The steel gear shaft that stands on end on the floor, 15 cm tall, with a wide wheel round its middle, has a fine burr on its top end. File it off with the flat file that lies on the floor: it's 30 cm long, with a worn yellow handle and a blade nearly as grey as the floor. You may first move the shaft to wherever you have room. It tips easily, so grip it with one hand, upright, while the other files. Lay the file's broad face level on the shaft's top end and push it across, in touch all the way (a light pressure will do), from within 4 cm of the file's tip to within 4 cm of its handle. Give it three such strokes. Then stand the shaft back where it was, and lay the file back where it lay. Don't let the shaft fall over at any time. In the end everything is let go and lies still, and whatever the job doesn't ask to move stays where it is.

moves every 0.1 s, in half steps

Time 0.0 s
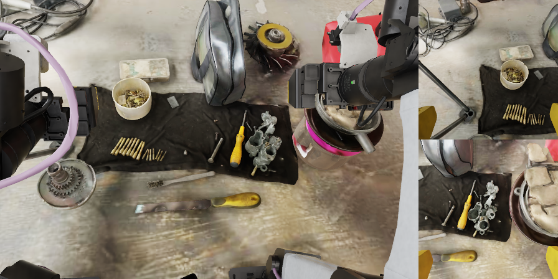C561 R564601331499587549600498506094 L454601322496554584600498506095

L503520486490508499489
L509540475480514498489
L506566458470520499481
L499582446462522500487
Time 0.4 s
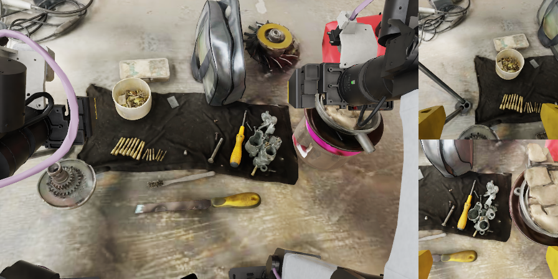C561 R564601331499587549600498506094 L455605320501559581600497501079

L491592433458522502481
L487596426456524502488
L483600424456522502482
L481598426457522504488
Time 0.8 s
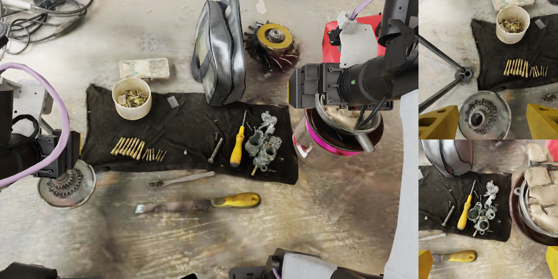C561 R564601331499587549600498506094 L450620310505576565600498495053

L482586436461518504491
L481574444467516505500
L484556460478510504500
L483542470483504504500
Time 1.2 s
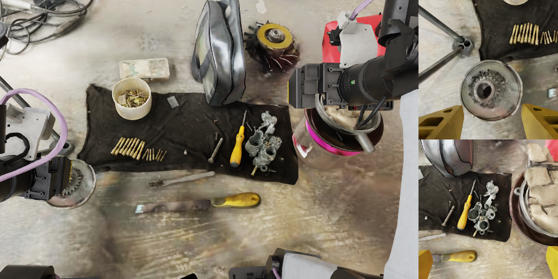C561 R564601331499587549600498506094 L446631303505585552600499491048

L492524481490504503500
L495512487
L499508490
L499506490
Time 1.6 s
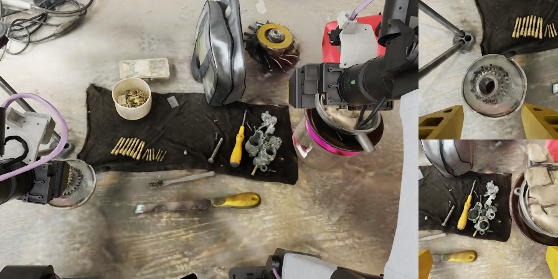C561 R564601331499587549600498506094 L446633302505586551599501490048

L501506490
L501506490
L501506490
L501506490
L501506490
L501506492
L501504494
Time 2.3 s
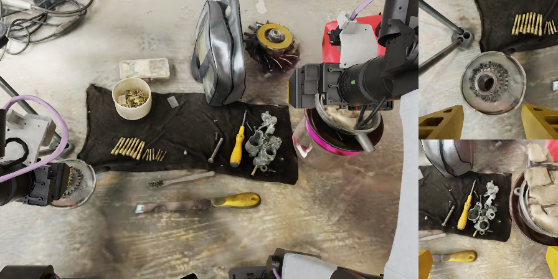C561 R564601331499587549600498506094 L446633301505587549599500489048

hold
hold
hold
L492508519508490501500
L486516539516480504500
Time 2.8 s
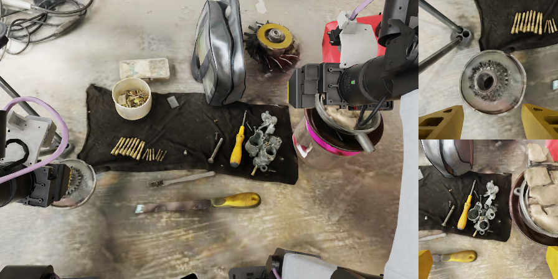C561 R564601331499587549600498506094 L446635301505587549600500490048

L487534553516476504500
L490542561516476502500
L494544556512484501500
L497546548508488501500
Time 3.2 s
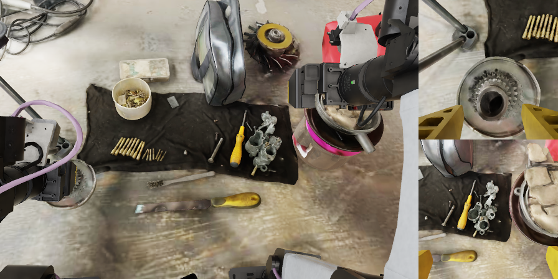C561 R564601331499587549600498506094 L445644306501586550600500499048

L499534534506492501500
L500528524504496502500
L498514516502496502500
L499506510
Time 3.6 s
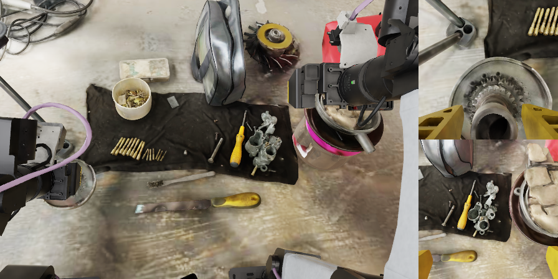C561 R564601331499587549600498506094 L445650307500588548600500500048

L499492508504498500500
L500484504
L500484504
L500484504
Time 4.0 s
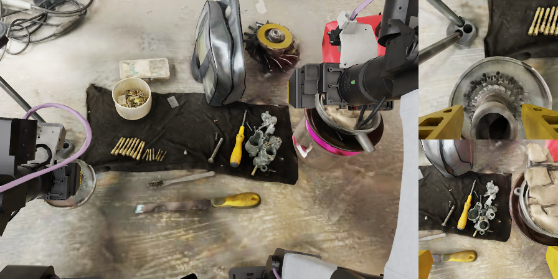C561 R564601331499587549600498506094 L445650307500588548600500500048

L499484506
L499486508
L499484508
L499484508
L499484508
L501484508
L501484508
L499484510
L499484510
L499484510
L499484510
L500470518512498499500
L501456526516498500500
L502456524516500500500
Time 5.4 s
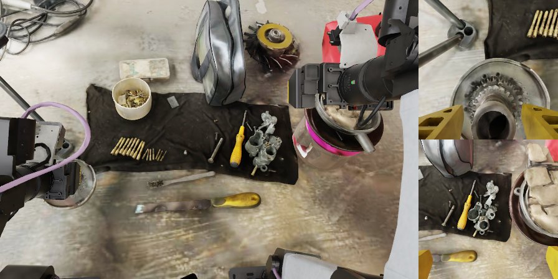C561 R564601331499587549600498506094 L445648308500587549600500500048

L500466520514500499500
L499492506504500500460
L500512496496500500460
L501434530520498498472
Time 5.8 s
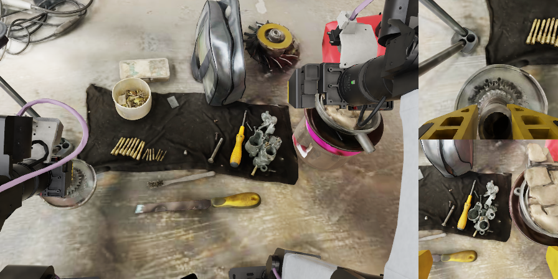C561 R564601331499587549600498506094 L445646308500586551600500500023

L502356562547496497478
L516334564549496497478
L531312571555496495478
L580298600569512489490
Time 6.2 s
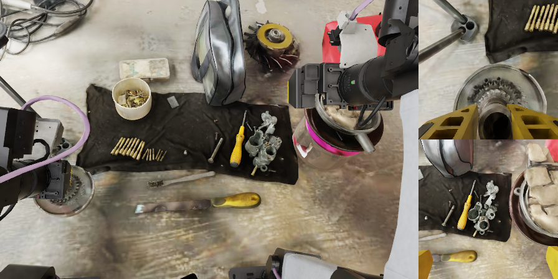C561 R564601331499587549600498506094 L446642305499590544600502499023

L624294623578526480490
L647294657583546472490
L652290684584558466490
L637298699582554468490
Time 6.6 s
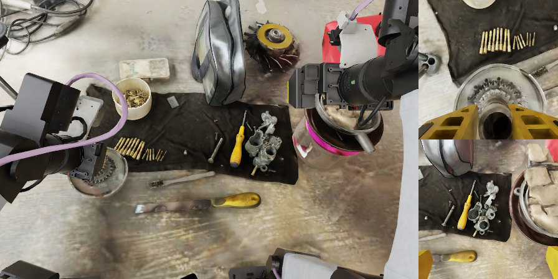C561 R564601331499587549600498506094 L464635314515589544597496475023

L626298704583550472490
L621300697585548472490
L622306687581550472490
L627316678575544469490
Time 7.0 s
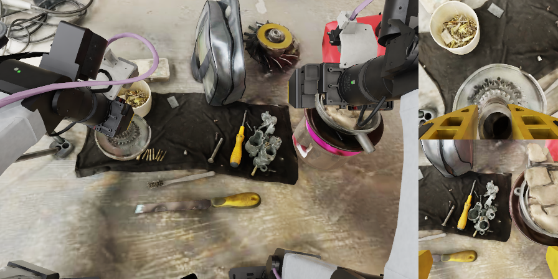C561 R564601331499587549600498506094 L473632331523587544591497459023

L632322672571536469490
L642324663568524465490
L651322656566516460490
L654318650566514458490
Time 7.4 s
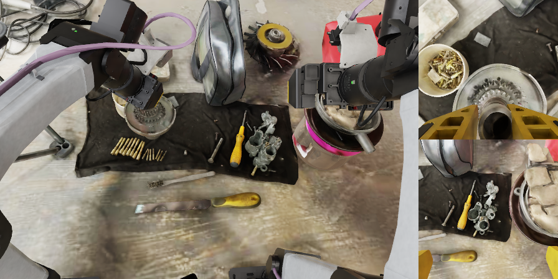C561 R564601331499587549600498506094 L488635349528588539585496447023

L652316648565510456490
L642312647569508453490
L632308644573506451490
L601336617571504455490
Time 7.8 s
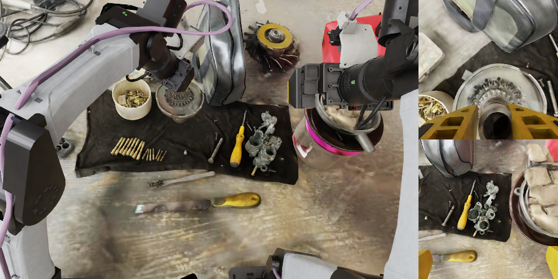C561 R564601331499587549600498506094 L503638362532586540582495444023

L579360594569504457490
L561368574562502458490
L552374565558502462490
L531408549541500474490
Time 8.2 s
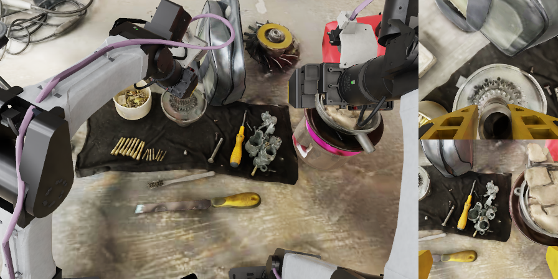C561 R564601331499587549600498506094 L505646363533586540582495443023

L514446542526500484490
L496490520511498495490
L480534500493498505490
L480534500495498506490
L482532500495498506490
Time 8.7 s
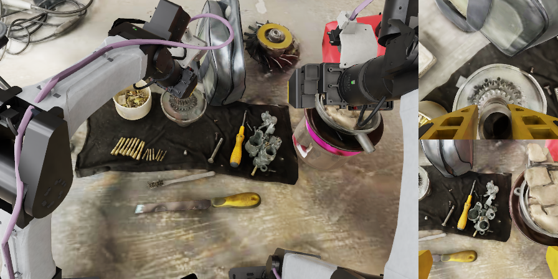C561 R564601331499587549600498506094 L504646363533586540582495443023

L484532500495498506490
L484530500495498506490
L484532500495498506490
L484530500495498506490
L484530500495498508490
L484532500495498508490
L484532500495498508490
L484530500495498506490
L484530500495498506490
L484532500495498508490
L484532500495498508490
R492506499502488500500 L496506500500500502490
R482510500504474500500 L510480499502502496490
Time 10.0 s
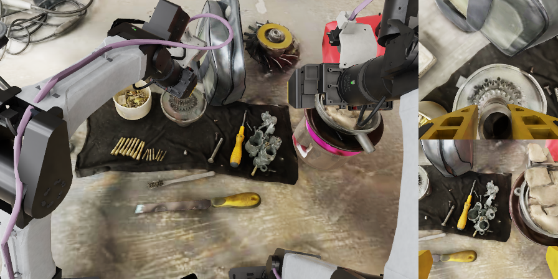C561 R563602331498587548600498507094 L504646363533586540582494443023

R475522493504460500492 L508482499502500496532
R467526487506450501492 L508482501502500496532
R464534476508442501492 L503464492504502496529
R463540472508436501500 L499446486505504494500
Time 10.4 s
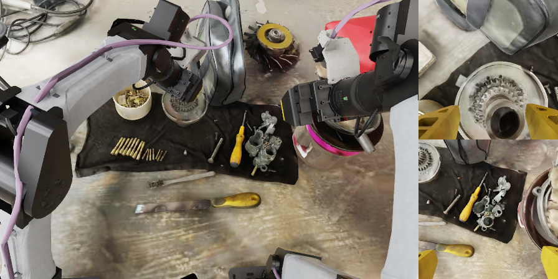C561 R560609329488588546596498528085 L504646362533586539582494443055

R463548468508432501493 L504410496524508482500
R463552468508430501495 L509380511543512472500
R463556468508430499493 L510386523562518462505
R463556468508430499495 L511408531573520455505
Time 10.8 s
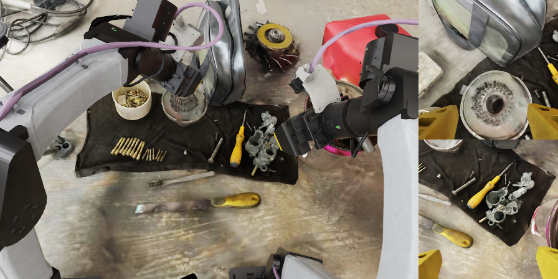C561 R556620323476589539583498556077 L503634361544575550579494438058

R463556466510430501493 L508444525569522457500
R465558464510432501500 L508460519566524458500
R468560463510432503494 L507454513567526456500
R466560460510432503500 L503444506569526457500
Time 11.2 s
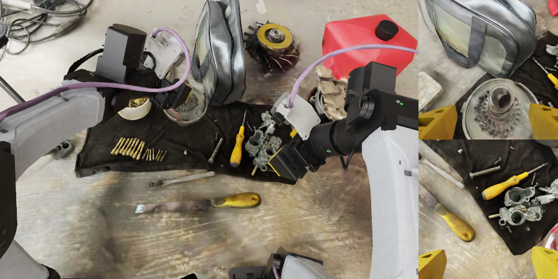C561 R552631317466589530562497579070 L500639360560554559572495431060

R468560461510432503493 L500434498571526455506
R468562459510432503495 L497432490573526455506
R470562459510432505500 L492440479566526458500
R472566461510432505500 L487450473560524462500
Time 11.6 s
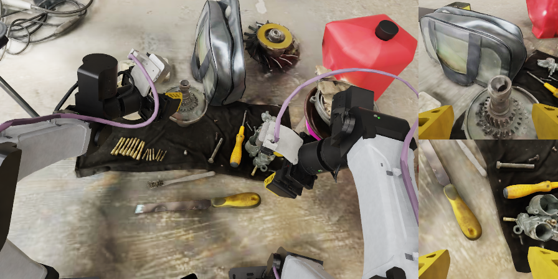C561 R549643311460589519534495594064 L497639357573528563565499424065

R475570465508434505500 L484470474548520467500
R477574470505436507500 L484498474533516473500
R478570476503444508500 L484528480512510483500
R480564480501452508500 L483544486497504490500
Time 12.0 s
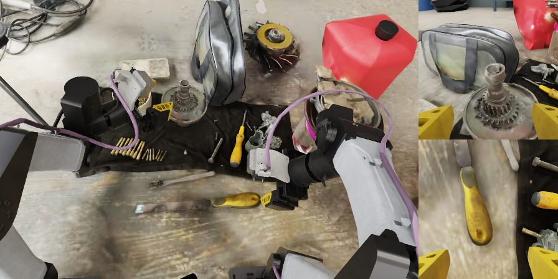C561 R548656307456589507507495600064 L493643353578514561561500421065

R480550478495464510500 L489528493497502494500
R479538474489474511500 L494514497
R482520476489484511500
R484506478491492509500
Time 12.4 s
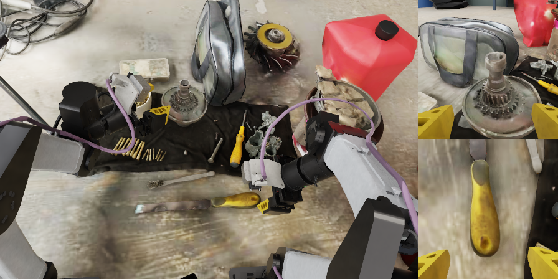C561 R546662306454589500495497600064 L492646353578515560561498421065

R486498482493496509500
R486496480493496509500
R486496480493498509500
R486496480493498509500
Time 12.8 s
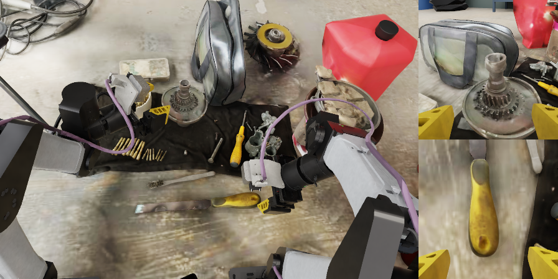C561 R546662306454589500494496600064 L492645353579513560561498421065

R484496478491498509500
R484496478491498509500
R486496479491498509500
R484496478491498509500
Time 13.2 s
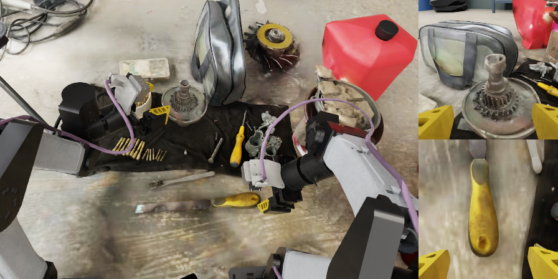C561 R546663306454589500493496600064 L492645353579513560561498421065

R484496478491500509500
R486496479491500509500
R486496479491500509500
R486494480491500509500
R484494480491500509500
R470512497497502510500 L511508511500496500500
R458528516503504512500 L522512522502494500500
R450548515503502512500 L541518536
R454556514503504512500 L558512548504496500500
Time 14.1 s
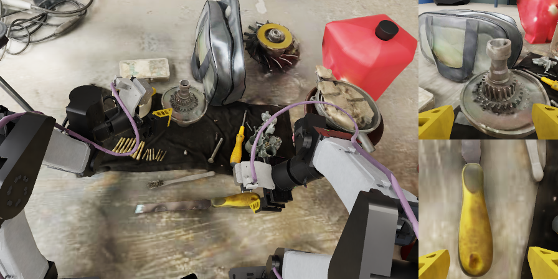C561 R543667308453588502492493599064 L493650354578516561562496422065

R464556500499502512500 L567500553506498499500
R473552493495502512500 L565494551506498499500
R478540484491502511500 L552490539506500499500
R480532478489502511500 L545488531506502499500
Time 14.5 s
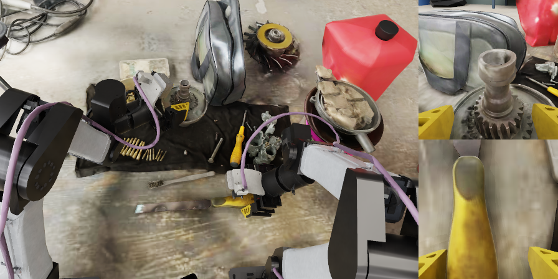C561 R540677307452588501492494600064 L503652361579514560561497420065

R482514474487502511500 L530488519
R485508470485502509500 L519490514
R495504473486500503500 L513492507
R504502476488500499500 L511492507
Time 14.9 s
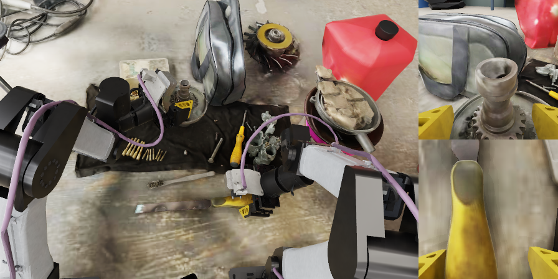C561 R539677307450587501493494600064 L505652362580514559560498420065

R504502476488500499500 L511492507
R502502476488500499500 L511492509
R502502476488500499500 L511492507
R502502476488500499500 L509492507
R502502476488500499500 L508496505
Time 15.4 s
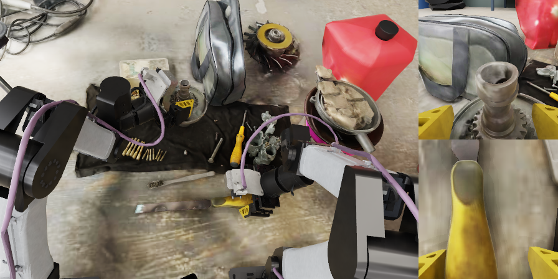C561 R539677307450587501493495600064 L506652362579513559560498420065

R503502474488500499500 L508496505
R503502474488500499500 L508496505
R502502476488500499500 L508494505
R500502476488500499500 L508496505
R500502476488500499500 L508496505
R502502476488500499500 L506496505
R502502476488500499500 L506496505
R500502476488500499500 L506498503
R500502476488500499500 L506498503
R500502476488500501500 L506498503
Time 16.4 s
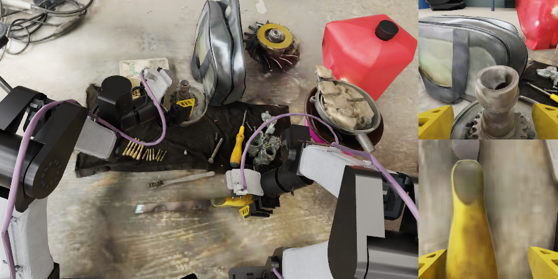C561 R539677307450587501493495600064 L506651363579513560560498420065

R502502476488500501500 L504498502
R500502476488500499500 L504498502
R500502476490498501500
R500502478490498501500
R500502478490498501500
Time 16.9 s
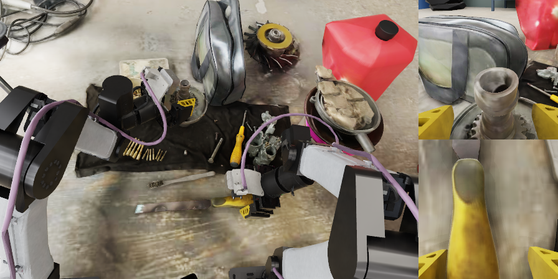C561 R539677307451587501493495600064 L507651363579513560560498420065

R500502478490498501500
R500502478490498501500
R500502478490498501500
R498502480490498501500
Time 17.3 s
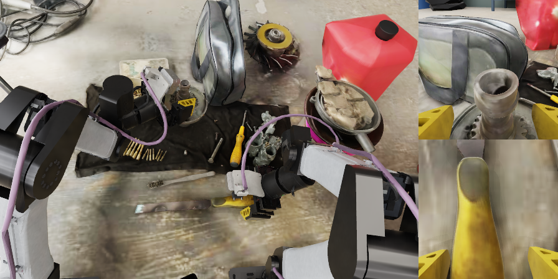C561 R540678306451587499492497600064 L507651363579513560560498420065

R498500484492500501500
R497500490
R497498494
R497500494
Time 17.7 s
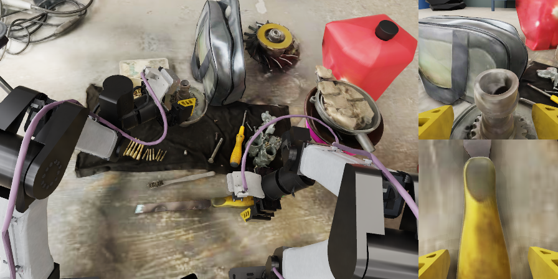C561 R540678305451587497492498600064 L507651363579513560560498420065

R495498485492500501460 L500500498
R494496475488500501460 L501498494
R494496475488500501460 L501498494
R496496480490502501463 L501498494
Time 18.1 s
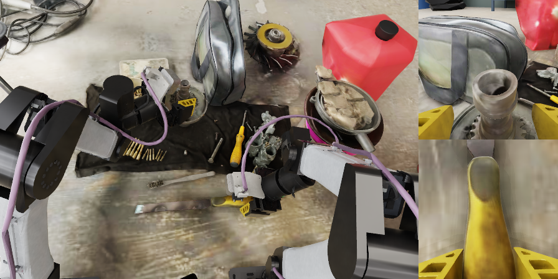C561 R540678304451587497492499600038 L507651363579513560560498420065

R485468470485504509463 L498498496
R474438459478504518463 L498500496
R475408451476510520490 L498500496
R476384459482516520490 L498498496
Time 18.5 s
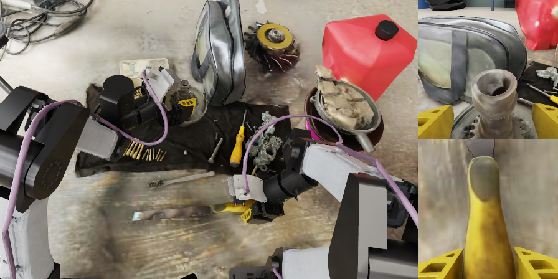C561 R539674299450586489492508599038 L507651363579513560560498420065

R480364464488530521490 L496500496
R482352458490542523490 L498500496
R485352472493554525490 L498498496
R485354488497558526490 L498498496
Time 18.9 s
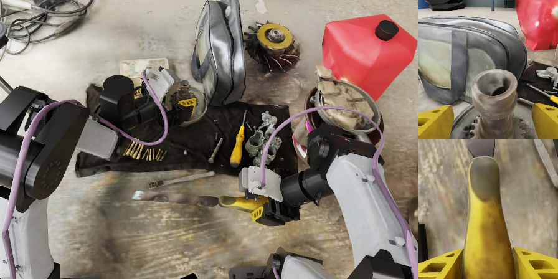C561 R541656296447585498508507599038 L507651363579513560560498420065

R484362515501560526490 L498498496
R487368533506562525490 L498500496
R487374545510562523490 L498500496
R487378551512562521490 L498498496
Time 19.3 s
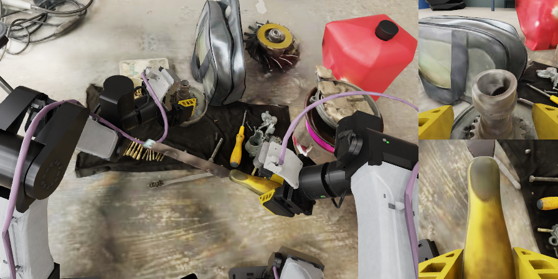C561 R543637300448583519539503592038 L507651363579513560560498420065

R488384555516562520490 L498498496500498500460
R492388558518562518490 L498500496500498500460
R498398564521562514490 L498500496500500500460
R507406573525562509490 L499500494500500500460
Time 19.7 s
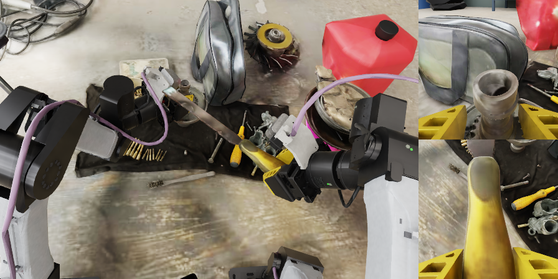C561 R544625306454581536564502577038 L507651363579513560561498421043

R520424582526566503490 L499500494500500500460
R531432590526570499490 L499500494500500500460
R527446591526576499490 L499498494
R521454593528578499490 L499498494
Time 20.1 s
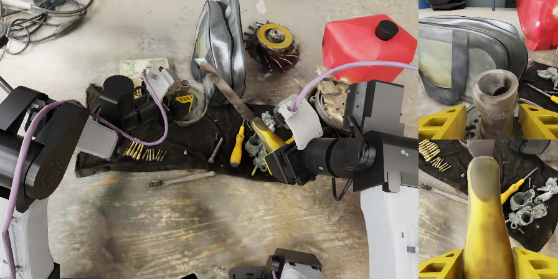C561 R547622312468583546581499558038 L507651363579513560561498421043

R479466574530566505490 L499500494
R444482557529556511490 L499500494
R410498535526534519490 L499500494
R397504526526518523490 L499500494
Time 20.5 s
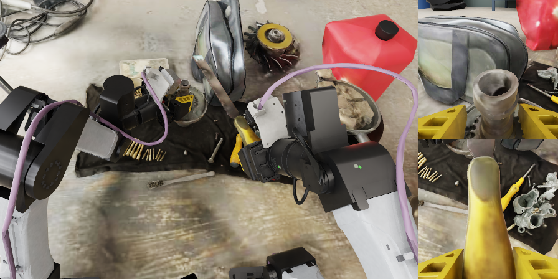C561 R536629314481585549590495544038 L507651363579513560561498421043

R425512529526508523490 L499500494
R449516531526502523490 L499500494
R474508536526506521490 L498500496
R479498534526504519490 L499500494
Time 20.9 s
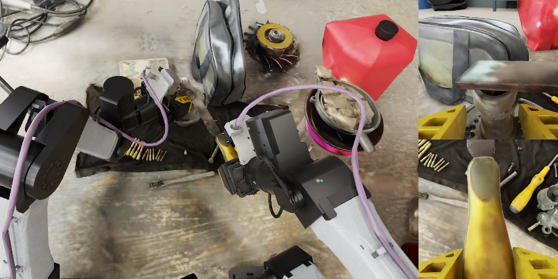C561 R531640312479586547589497545038 L507651363578513561561498421043

R483492528521504514490 L498500496
R488504515511504509490 L501500494
R496508504503504506490 L501500494
R501516492496504502490 L501500494
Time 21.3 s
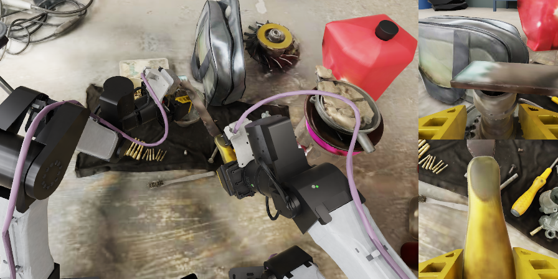C561 R531643312478585549589497545038 L507651363578513561561498421043

R503512492496504502490 L501500494
R501508492 L501500494
R501504494 L500500496
R501504494 L500500496
R501504494 L500500496
R501504494 L500500496
R501504494 L500500496
R501504494 L500500496
R501504494 L500500496
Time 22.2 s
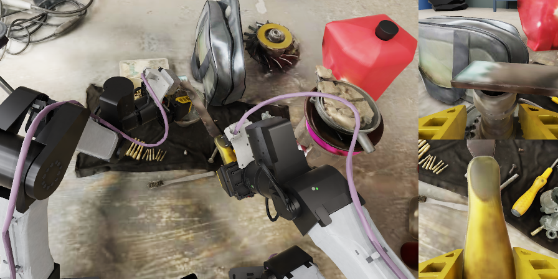C561 R531643312478584549589497545038 L507651363578513561562498421043

R500504496 L500500496
hold
L500500496
hold
R480476534510502505490 L500500498
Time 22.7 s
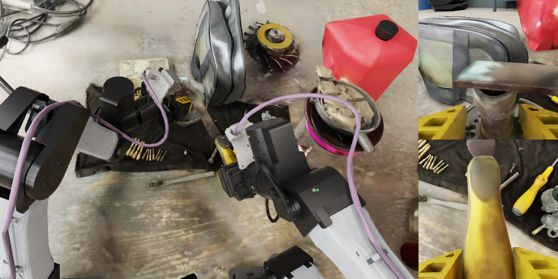C561 R531643312477584549590498544038 L507651363578513561561499421043

R463454569519502510490 L500498500500500500490
R458450582519502510490
R457444590521500510490
R457440588523500510490
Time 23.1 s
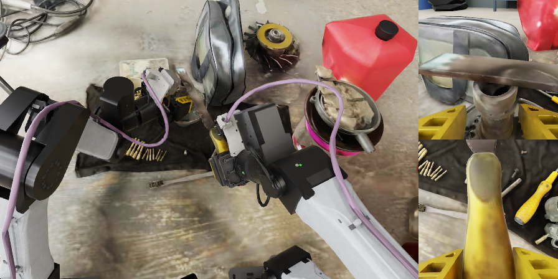C561 R528645318479587545590499543038 L507651363578513561562498421043

R457440586523498510490
R455436588525498511490
R455434592525498511490
R455436592527498511490
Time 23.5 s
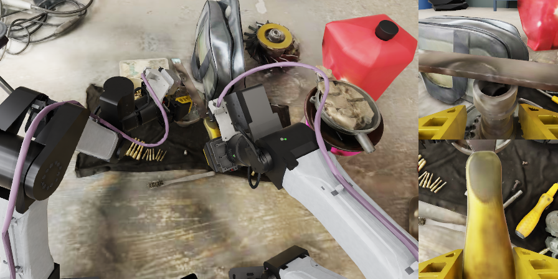C561 R524644324480588543590499543038 L507651363578513561562498421043

R452438594527498511490
R452440596529498513490
R452440598529498513490
R450440598529498513490
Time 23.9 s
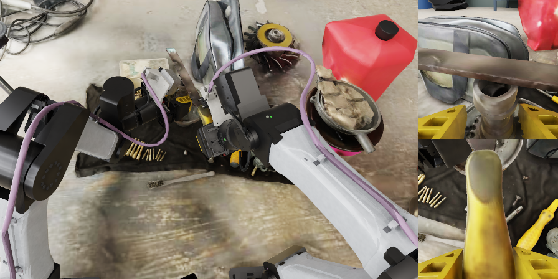C561 R521644331481589542590499543038 L507651363578513561562498421043

R450440598527498513490
R450440598527498513490
R450440598527498513490
R463454573523496508490
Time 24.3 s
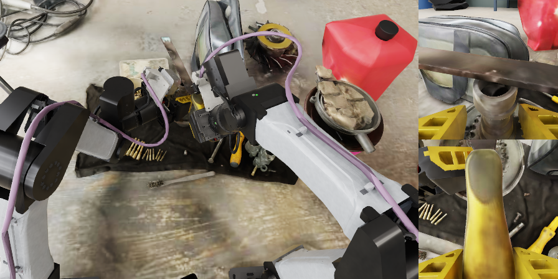C561 R517644339481589541590499543038 L507651363578513561562498421043

R473466550518496506490
R485478529512496503490
R490488519506496501490
R490488519506496501490
R490488519506496501490
R490488519508496501490
R490488521508496501490
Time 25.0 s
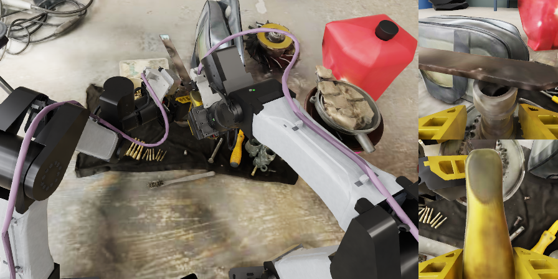C561 R517644340482589541590499543038 L507651363578513561562498421043

R490488519508498503490
R490488519508498503490
R490488519508498503490
R490488519508496503490
R490488519508496501490
R490488519508498503490
R490488519508498503490
R490488519508498503490
R490488519508498503490
R490444515504496500490
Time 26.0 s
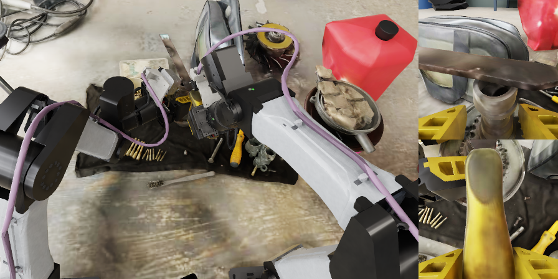C561 R517644340482590540590499543038 L507651363578513561562498421043

R491402511500496498490
R511396473
R531406435510496503490
R551446395510496503490
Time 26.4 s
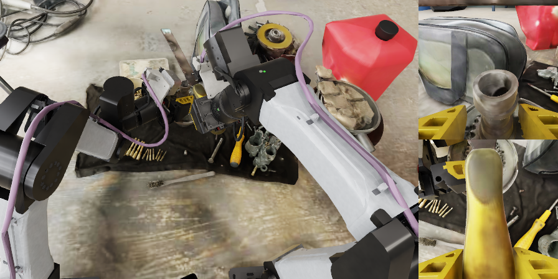C561 R519634335484592537590499543038 L507651363579513560561500421043

R558470381510496503490
R553496391510496503490
R546514402510496503490
R528520442508496503490
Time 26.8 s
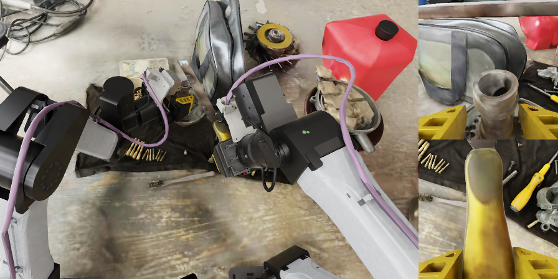C561 R529635316484592535590499543038 L507651363579513560561500421043

R510518479510496503490
R493518509510496503490
R488522521512496505490
R478498542515496508490
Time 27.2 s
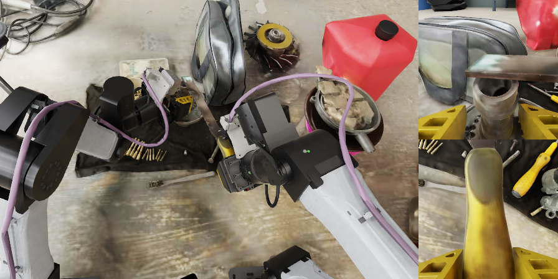C561 R531641310486594532590499543038 L507651363579513560561499421043

R471480553514496505490
R463472565512496505490
R460466574514496505490
R460466574515496508490
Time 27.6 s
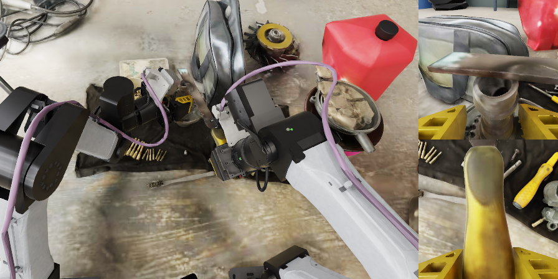C561 R529643316487595530590499543038 L507651363578513561562498421043

R460464576517496508490
R458462578517496508490
R456462580519496508490
R456462582519496508490
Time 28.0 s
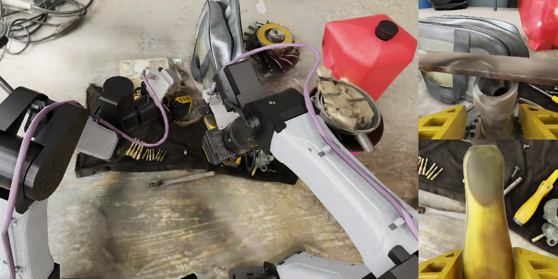C561 R524643325488595528590499543038 L507651363578513561562498421043

R456462582519496508490
R455462584519496508490
R455462584519496510490
R455462584519496510490
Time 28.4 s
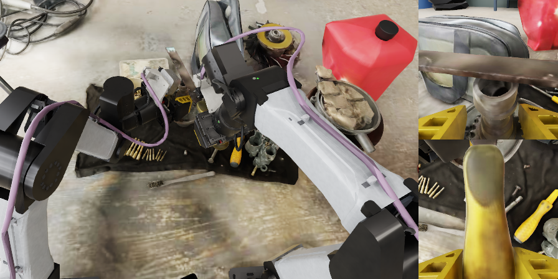C561 R520643333489596527590499543038 L507651363578513561562498421043

R456462582519496510490
R456462582519496508490
R456462582519496508490
R468470557515496508490
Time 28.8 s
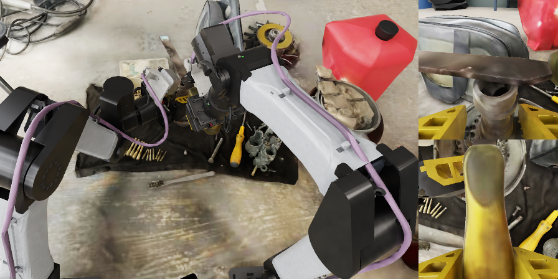C561 R516643341489596527590499543038 L507651363578513561562498421043

R481480530512496505490
R493488509510496503490
R498494500506496503490
R498494502506496503490
R498494502506496503490
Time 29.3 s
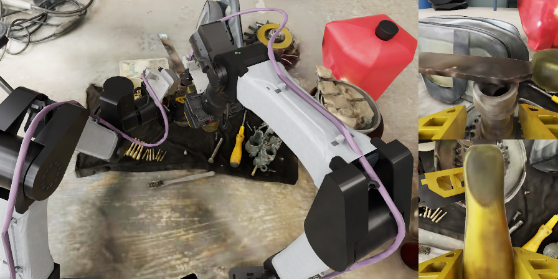C561 R515643343489596527590499543038 L507651363578513561562498421043

R496494502506496503490
R496494502506496503490
R496494502506496503490
R496494502506496503490
R498494502506496503490
R496494502506496503490
R496492502
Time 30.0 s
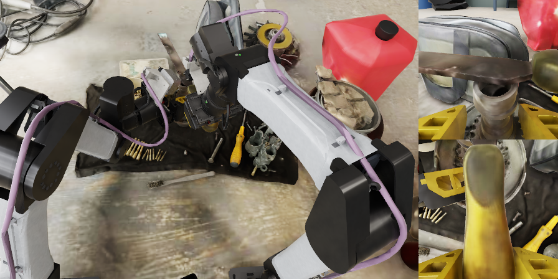C561 R515643343488595528590499543038 L507651363578513561562498421043

R498492500
R496492500
R496492500
R496492502
R496492502
R499456494510496505490
R499420486517496508490
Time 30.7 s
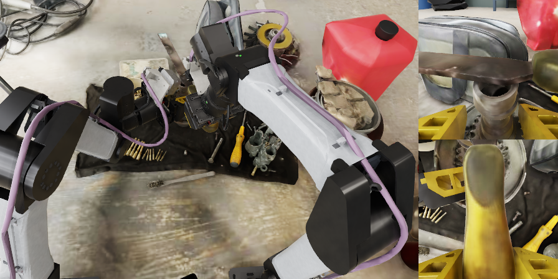C561 R515643343488595528590498543038 L507651363578513561561499421043

R519412448515496508490
R534410421517496508490
R546438398515498508490
R553472389510498505490
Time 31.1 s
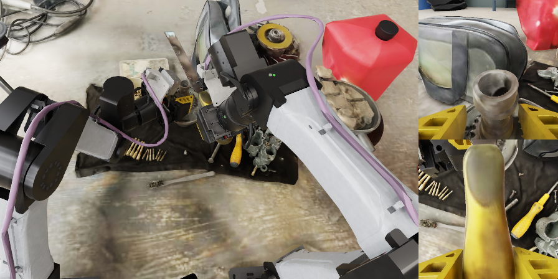C561 R521633331486594532590498544038 L507651363579513560561499421043

R551506395504498502490
R548520404
R528522442504498502490
R511520475506498503490
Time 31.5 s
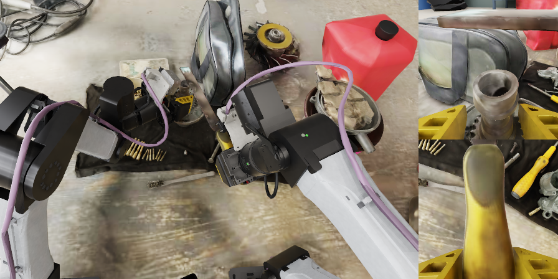C561 R531639311488595529590498544038 L507651363579513560561499421043

R495520506506498503490
R488526517508498505490
R478500540512498505490
R468476557513498507490
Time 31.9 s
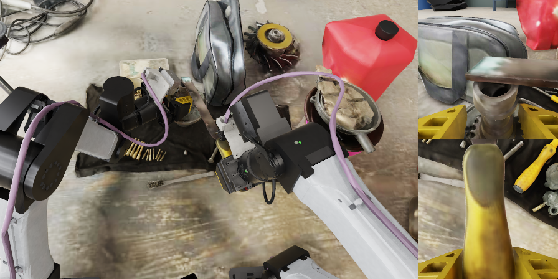C561 R531644311489596527590498544038 L507651363579513561561499421043

R463468569510498505490
R460464574512498505490
R460466574511498507490
R460466574513498507490
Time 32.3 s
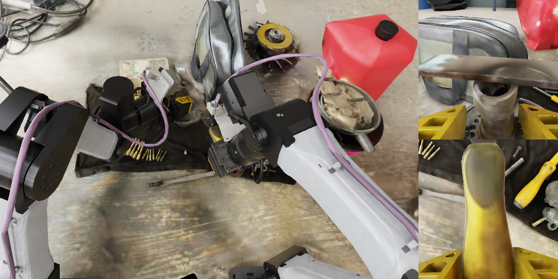C561 R527643318490596524590498544038 L507651363578513561561499421043

R458466576513498507490
R458466578513498507490
R458466578515498508490
R458466578515498508490
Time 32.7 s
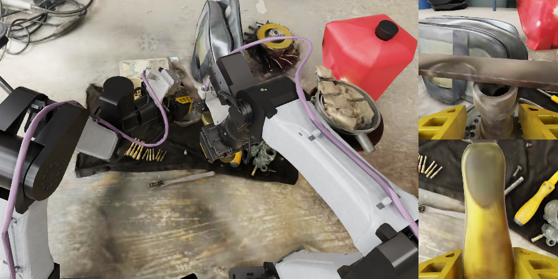C561 R523643326491597523590498544038 L507651363578513561561499421043

R458468578515498508490
R456466580515498508490
R456466580515498508490
R456466580513498507490
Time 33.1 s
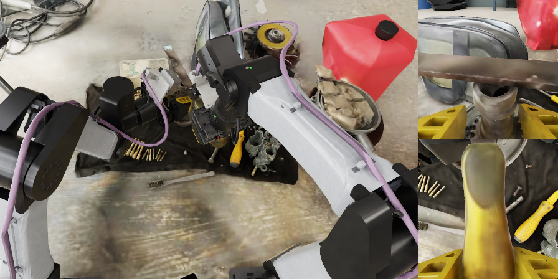C561 R519643334491597523590498544038 L507651363578513561561499421043

R458468578513498507490
R458468576513498507490
R473478548510498505490
R485488525506498503490
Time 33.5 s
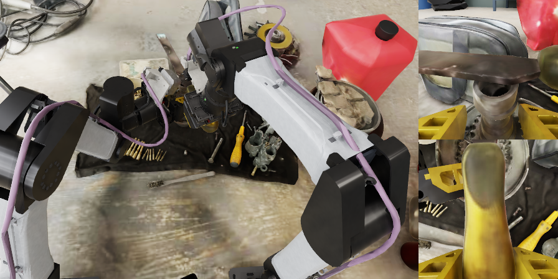C561 R515642342490597523590498544038 L507651363578513561561499421043

R495494506502498502490
R498498500500498500490
R496498502
R496496504
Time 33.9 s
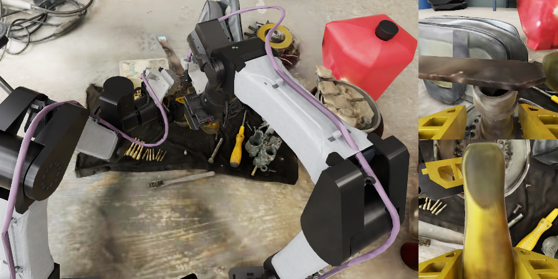C561 R516643341491597522590498544038 L507651363578513561561499421043

R496496504
R496496504
R496496504
R496496504
R496496504
R496496504
R496496504
R496496504
R496496504
R496496504
R496496504
R496458504509498507490
R496418504517498510490 L498498500
R506396497519494512490
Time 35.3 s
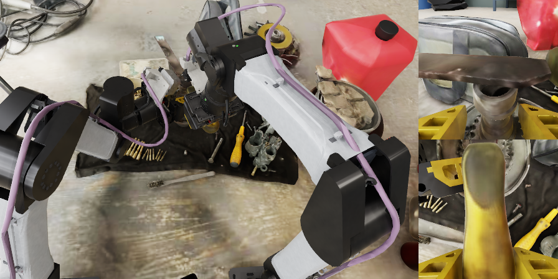C561 R515640341491597523589497546038 L507651363578513561561499421043

R517382494521490514490
R553398495521482514490
R582420500519476512490
R611442495517470510490
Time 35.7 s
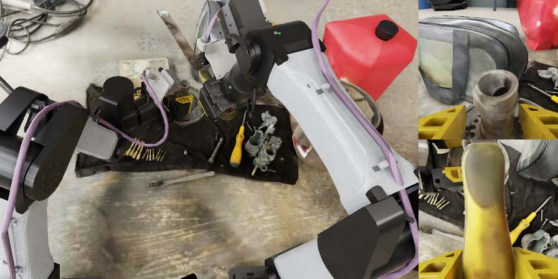C561 R524626342483594531585498552038 L507651363578513561561499421043

R616452483517464508490
R590456449515454510490
R562456420515448512490
R522462400513442513490
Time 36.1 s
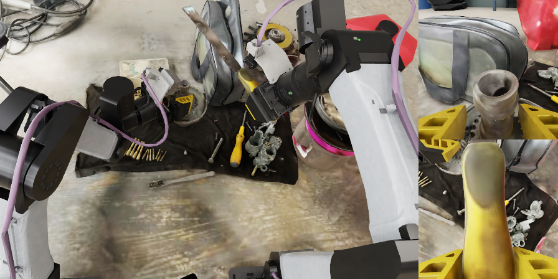C561 R542620336477591534576495564038 L507651363578513561561499421043

R495466391513440515490
R482484394509440511490
R482498400507440509490
R491520411506442505490
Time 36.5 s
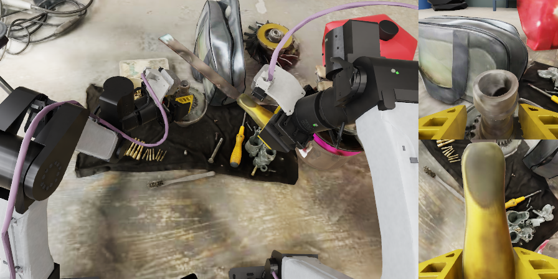C561 R542617321467589531556492583038 L507651363578513561561499421043

R500536422504444500490
R507556432502448496490
R508566442503450492490
R506580456503454488490
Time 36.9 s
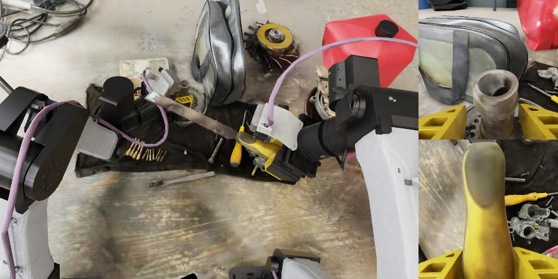C561 R544626312465591522536491593038 L507651363578513561561499421043

R507588471508458485490
R503600494512462479490
R499608514516464478490
R483616532516466480490
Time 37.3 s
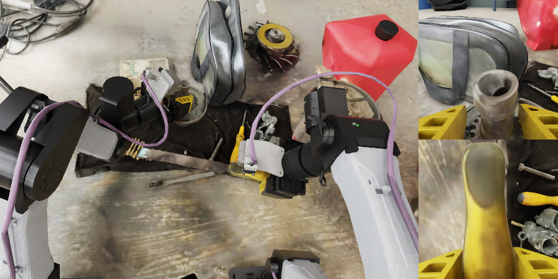C561 R544642307470594516513488598038 L507651363578513561561499421043

R473620550516470481490
R467614551511476487490
R467608547507482493490
R479590528502492498490
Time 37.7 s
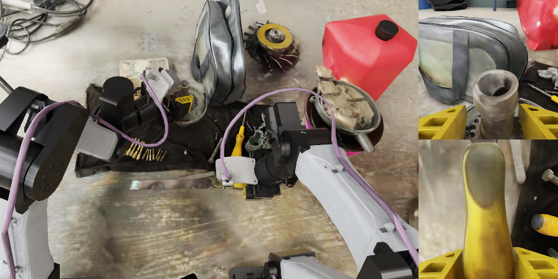C561 R539662310476596511494487599038 L507651363578513561561499421043

R489580511500498502490
R497564494496502502490
R498552482492502503490
R503538474488502499490
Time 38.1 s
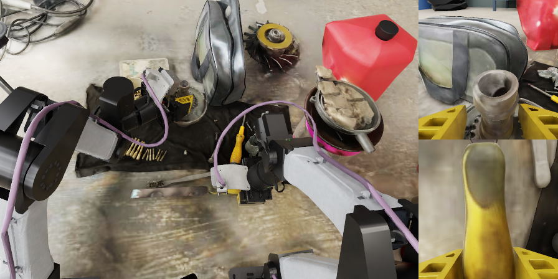C561 R538674310476597508492490599038 L507651363578513561561499421043

R509528469486504497490
R511522467486504495490
R515520467487504493490
R511516471486504495490
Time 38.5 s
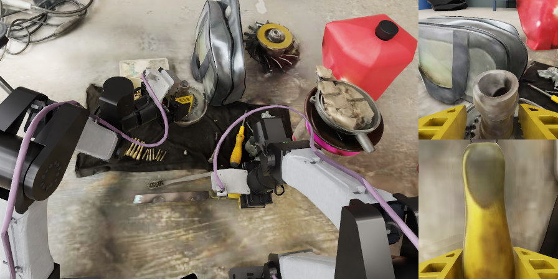C561 R539676309479598506491492599038 L507651363578513561561499421043

R509512475488504497490
R504510476490504499490
R502508478490504501490
R502508478490504501490
R502508478490504501490
R502508478490504501490
R502508478490504501490
R502508478490504501490
R502506478490504501490
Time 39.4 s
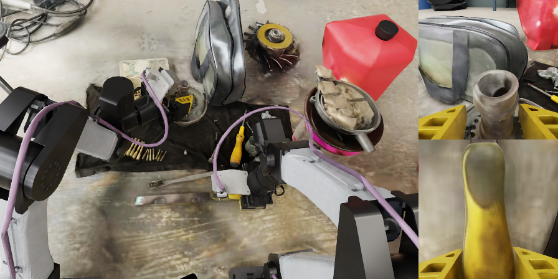C561 R540677308480598504492494599038 L507651363578513561561499421043

R502506480492502501490
R502504482492502499490
R502504484494500499490
R501502486
R501502486
R503502486
R503502486
R503502486
R503502488
R503502488
R503502488
R501502488
R501502488
R503502488
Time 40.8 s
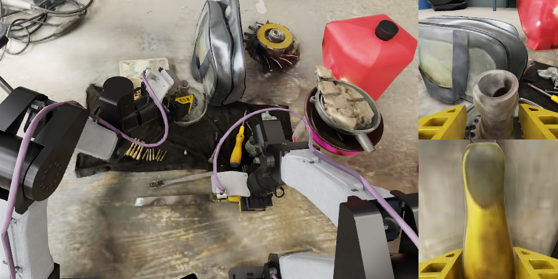C561 R540678307480598503493496600038 L507651363578513561561499421043

R503502490
R503502490
R503502490
R503502490
R503502490
R501502490
R503502490
R503502490
R503502490
R501502490
R503500492
R503500492
R502498496 L500488500
R500496498500500500490 L500476500
R500496498500500500523 L500478500500500500529
R500496498500500500523 L500478500502500500529
R502496498500500500521 L500480502506500499526
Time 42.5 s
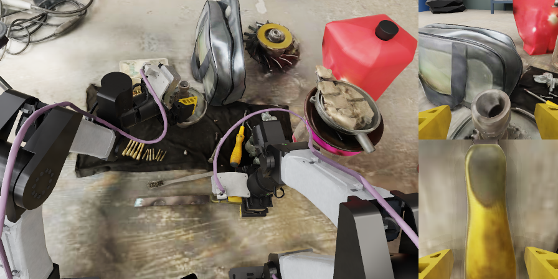C561 R540678306480598502493496600059 L507645362580511559560499420070

R502496500 L497508506
R500496500 L495534510493494505500
R500496502 L495540510491494505500
R500496502 L493540511491494505500
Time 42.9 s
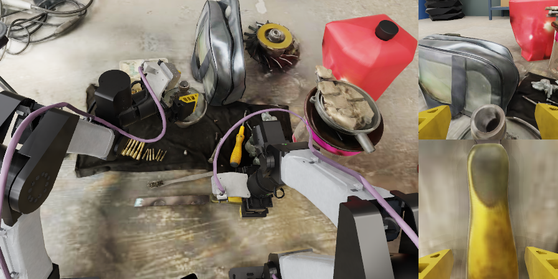C561 R540678306480598502493497600059 L507643361581509558559500419070

R502478480490500499500 L485564507476490518500
R504460456480498498500 L480588500463486528500
R505428454480498500500 L473594491452484539500
R502404462483498504500 L465590486449482547500
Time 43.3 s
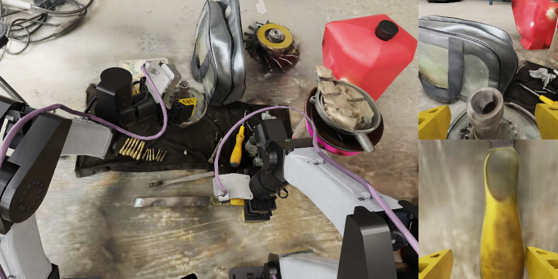C561 R541672302481598496492503600059 L506647360579522558560495420070

R499388468487498509500 L458580480448480553500
R497382472489498513500 L456570476448480559500
R496384481494498518500 L458560474448482561500
R497390488498496520500 L459554472448482561500
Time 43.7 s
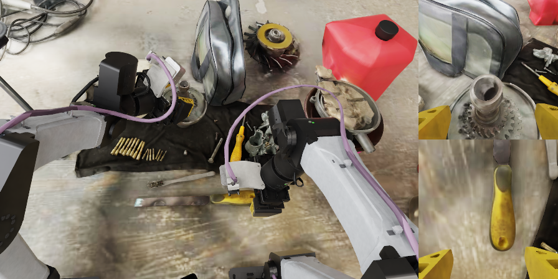C561 R541655302476597496492502600059 L503645358569545557566493425070

R502410504504498517500 L460556474450482561500
R504426520513500513500 L458560474450484561500
R502454516511500509500 L462562474448484561500
R499472508507500507500 L464562478448486561500
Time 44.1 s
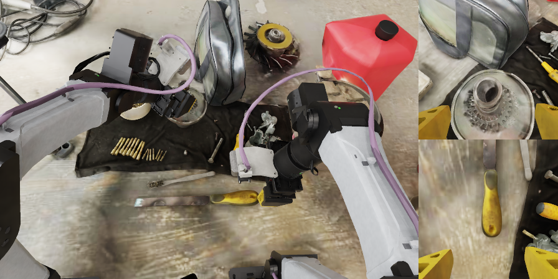C561 R542645304472596500493498600059 L502641357556564552571495430070

R496484502 L472568483450486559490
R494486501 L475584485448488557490
R496486504 L479588490451490551487
R495486506 L482580496457490546492
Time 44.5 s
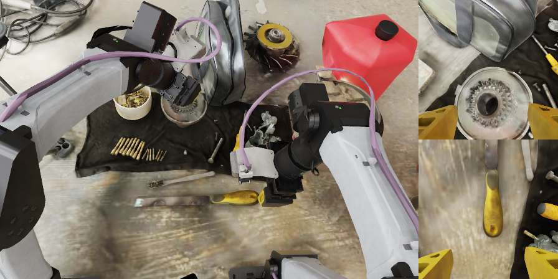C561 R542645304472596499492498600059 L505639359544579544574496433056

R495486506 L491564509471492533489
R495486506 L498554516481496526492
R495486506 L493556509486496523495
R495486506 L488562503486496521500
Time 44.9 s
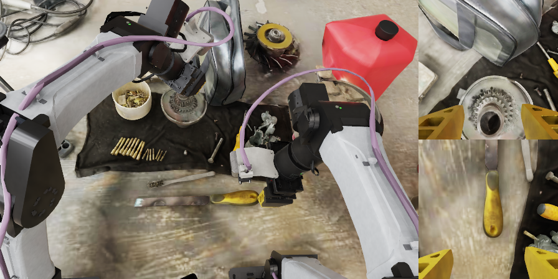C561 R542645304471596499492498600059 L507638362541581542575497433047

R495486506 L482568496484496520500
R498490504 L480568496484496520500
R498494502 L480568496484496520500
L482566496484496520500
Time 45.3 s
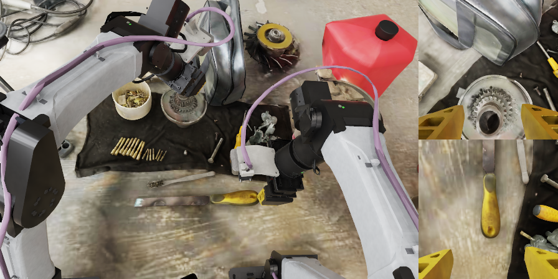C561 R542644305470595501493497600059 L507638362540581542575497434047

L482566498486496521500
L482566498486498521500
L482566498486498521500
L482566498486498521500
L482566498486498521500
L482566498486498521500
L482566498486498521500
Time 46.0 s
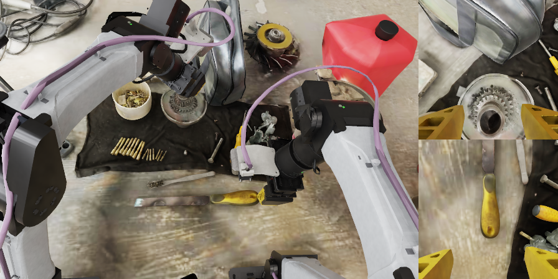C561 R542643305470595501493496600059 L507640362539583541575497434047

L484560496486498519500
L488542495491500513500
L494518497497500508500
hold
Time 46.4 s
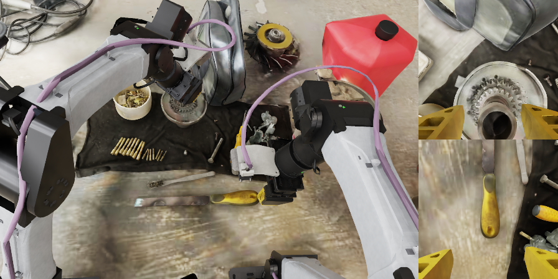C561 R542643305470595501493496600059 L505646361533587537576498435047

hold
hold
hold
hold
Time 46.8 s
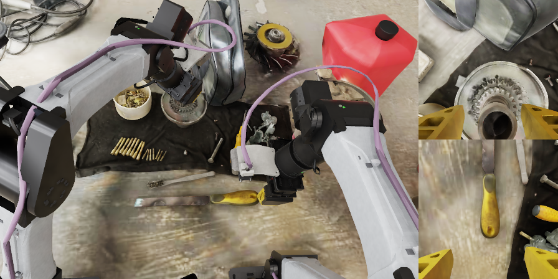C561 R542643305470595501493496600059 L505646361532587537576499435047

L500506500
L500514500
L500514500
L500514500
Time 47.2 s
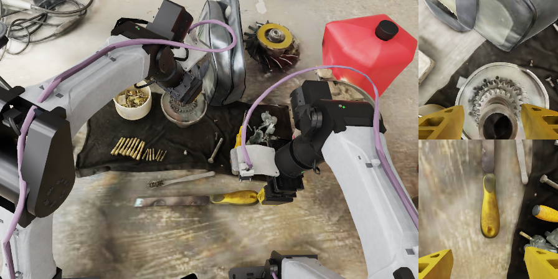C561 R542643305470595501493496600059 L505646362532587538576500435047

L498510498498500500460
L498508498498500500460
L516392520524502482473
L534276542552504467478
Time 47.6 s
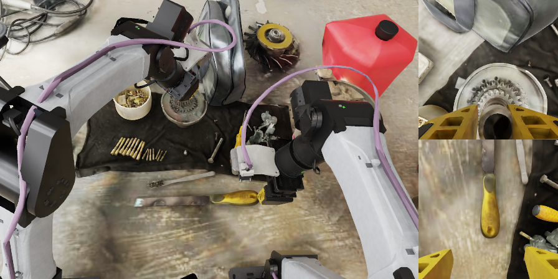C561 R542643305470595501493496600059 L505646362533587537576499435024

L513260531556504467478
L497246526560502464478
L481254512566504458490
L463252492571504457490
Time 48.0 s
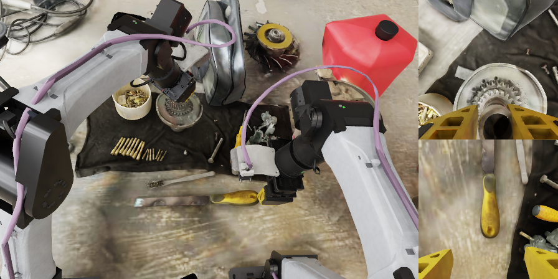C561 R542643305470595501493496600059 L503645359530589533575499434023

L441260468567502456490
L434276453562502460490
L437300447558502464490
L440326440552504465490
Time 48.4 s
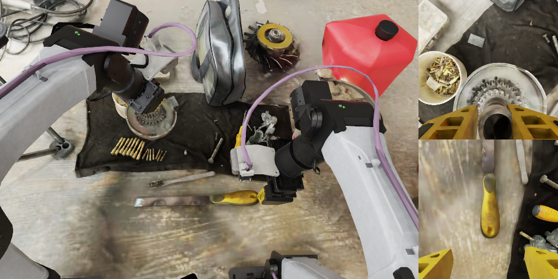C561 R542643305470595501493496600059 L485636344530588537578501437023

L442344436548500467490
L440356438547496469490
L441360448549480469490
L442362460549466469490
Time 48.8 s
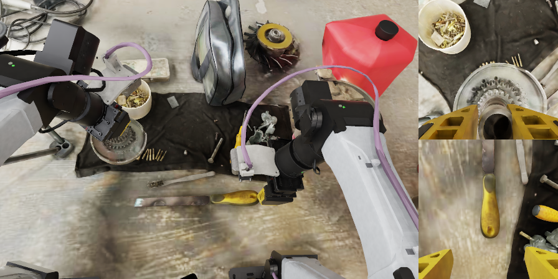C561 R542643305470595501493496600059 L472634329527589537582499442023

L447370471553454471490
L446382479553444475490
L451398471553446475490
L453408463553450475490
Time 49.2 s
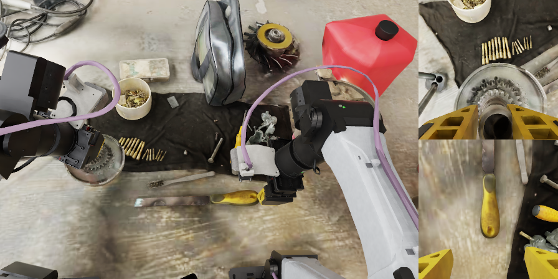C561 R542643305470595501493496600059 L461632316518588544592500462023

L449410487557460476490
L444408517563466476490
L441406568572476481490
L445402609582488486490
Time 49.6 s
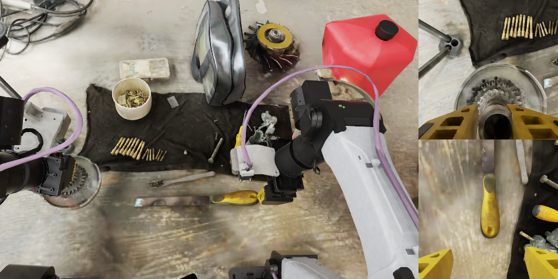C561 R542643305470595501493496600059 L448636305509588547599498485023

L470412618583498490490
L493416614583504492490
L512420602575508491490
L517418588569510491490
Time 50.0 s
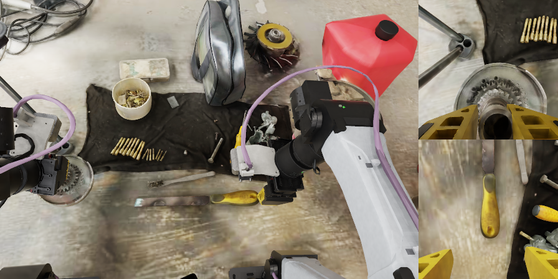C561 R542643305470595501493496600059 L444645309507586550599498489023

L516440560549508491490
L514464542531504493490
L512490517515502495490
L509520493496500496490
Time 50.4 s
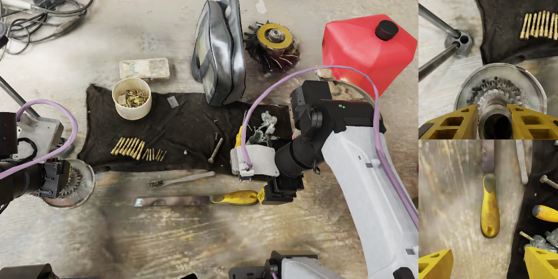C561 R542643305470595501493496600059 L444647308507586550599498489023

L509518495
L507518495
L507518495
L507516495
L507518495
L507518495
L507518495
L507518495
L507518495
L507518495
L507518495
L507516495
L507516495
L500502500500500500490
L494488503502500502490
L494488503502500502534
L496488504502500502534
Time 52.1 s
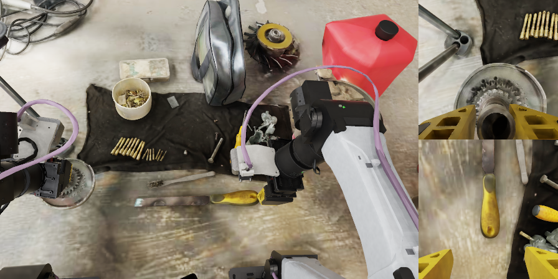C561 R542643305470595501493496600059 L444647308507586550599498489041

L498488502504500502528
L498488502
L496488502
L496488502
L496488502
L496482481496500500500
L498478460488500499500
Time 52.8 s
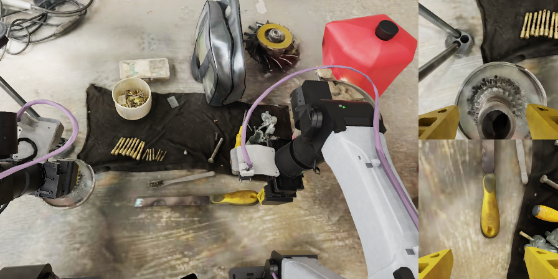C561 R542643305470595501493496600059 L444646307507587549599499488056

L501462448486500499500
L500452440484498498500
L501436446488496499500
L501424452492494501500
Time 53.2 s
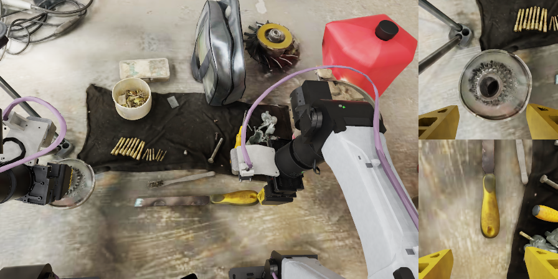C561 R542643305470595501493496600059 L444636302507588547599499488056

L508426465496494500500
L513430475498494500500
L519446488500498498500
L522452498502500496500
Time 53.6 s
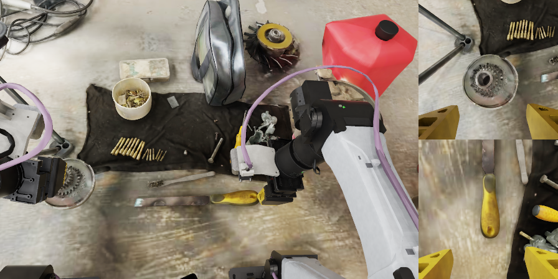C561 R542643305470595501493496600059 L447623300507585552599499487056

L512476501
L504492500
L498502498496494498500
L498502496
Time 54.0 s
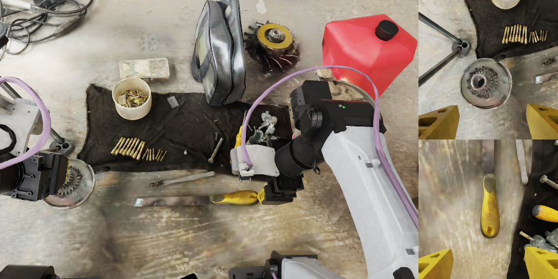C561 R542643305470595501493496600059 L448621300508585552599498487056

hold
hold
hold
hold
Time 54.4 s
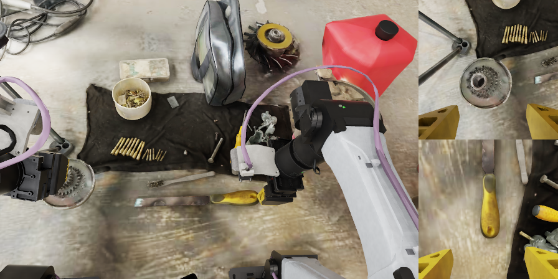C561 R542643305470595501493496600059 L448621300508585552599498487056

hold
hold
hold
hold
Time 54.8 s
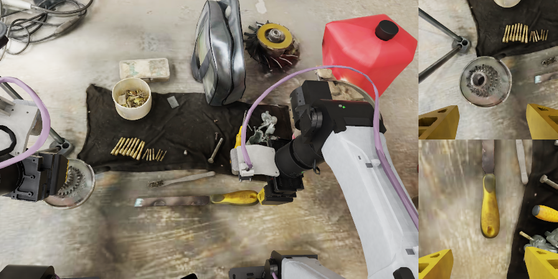C561 R542643305470595501493496600059 L448621300508586551599497489056

hold
hold
hold
hold
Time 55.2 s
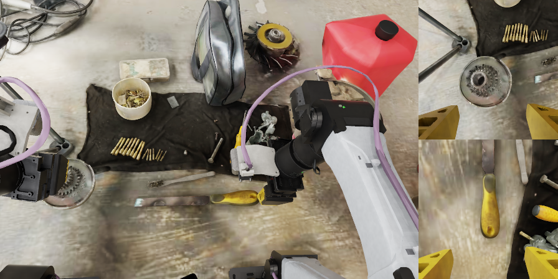C561 R542643305470595501493496600059 L448621300508586551599497489056

done
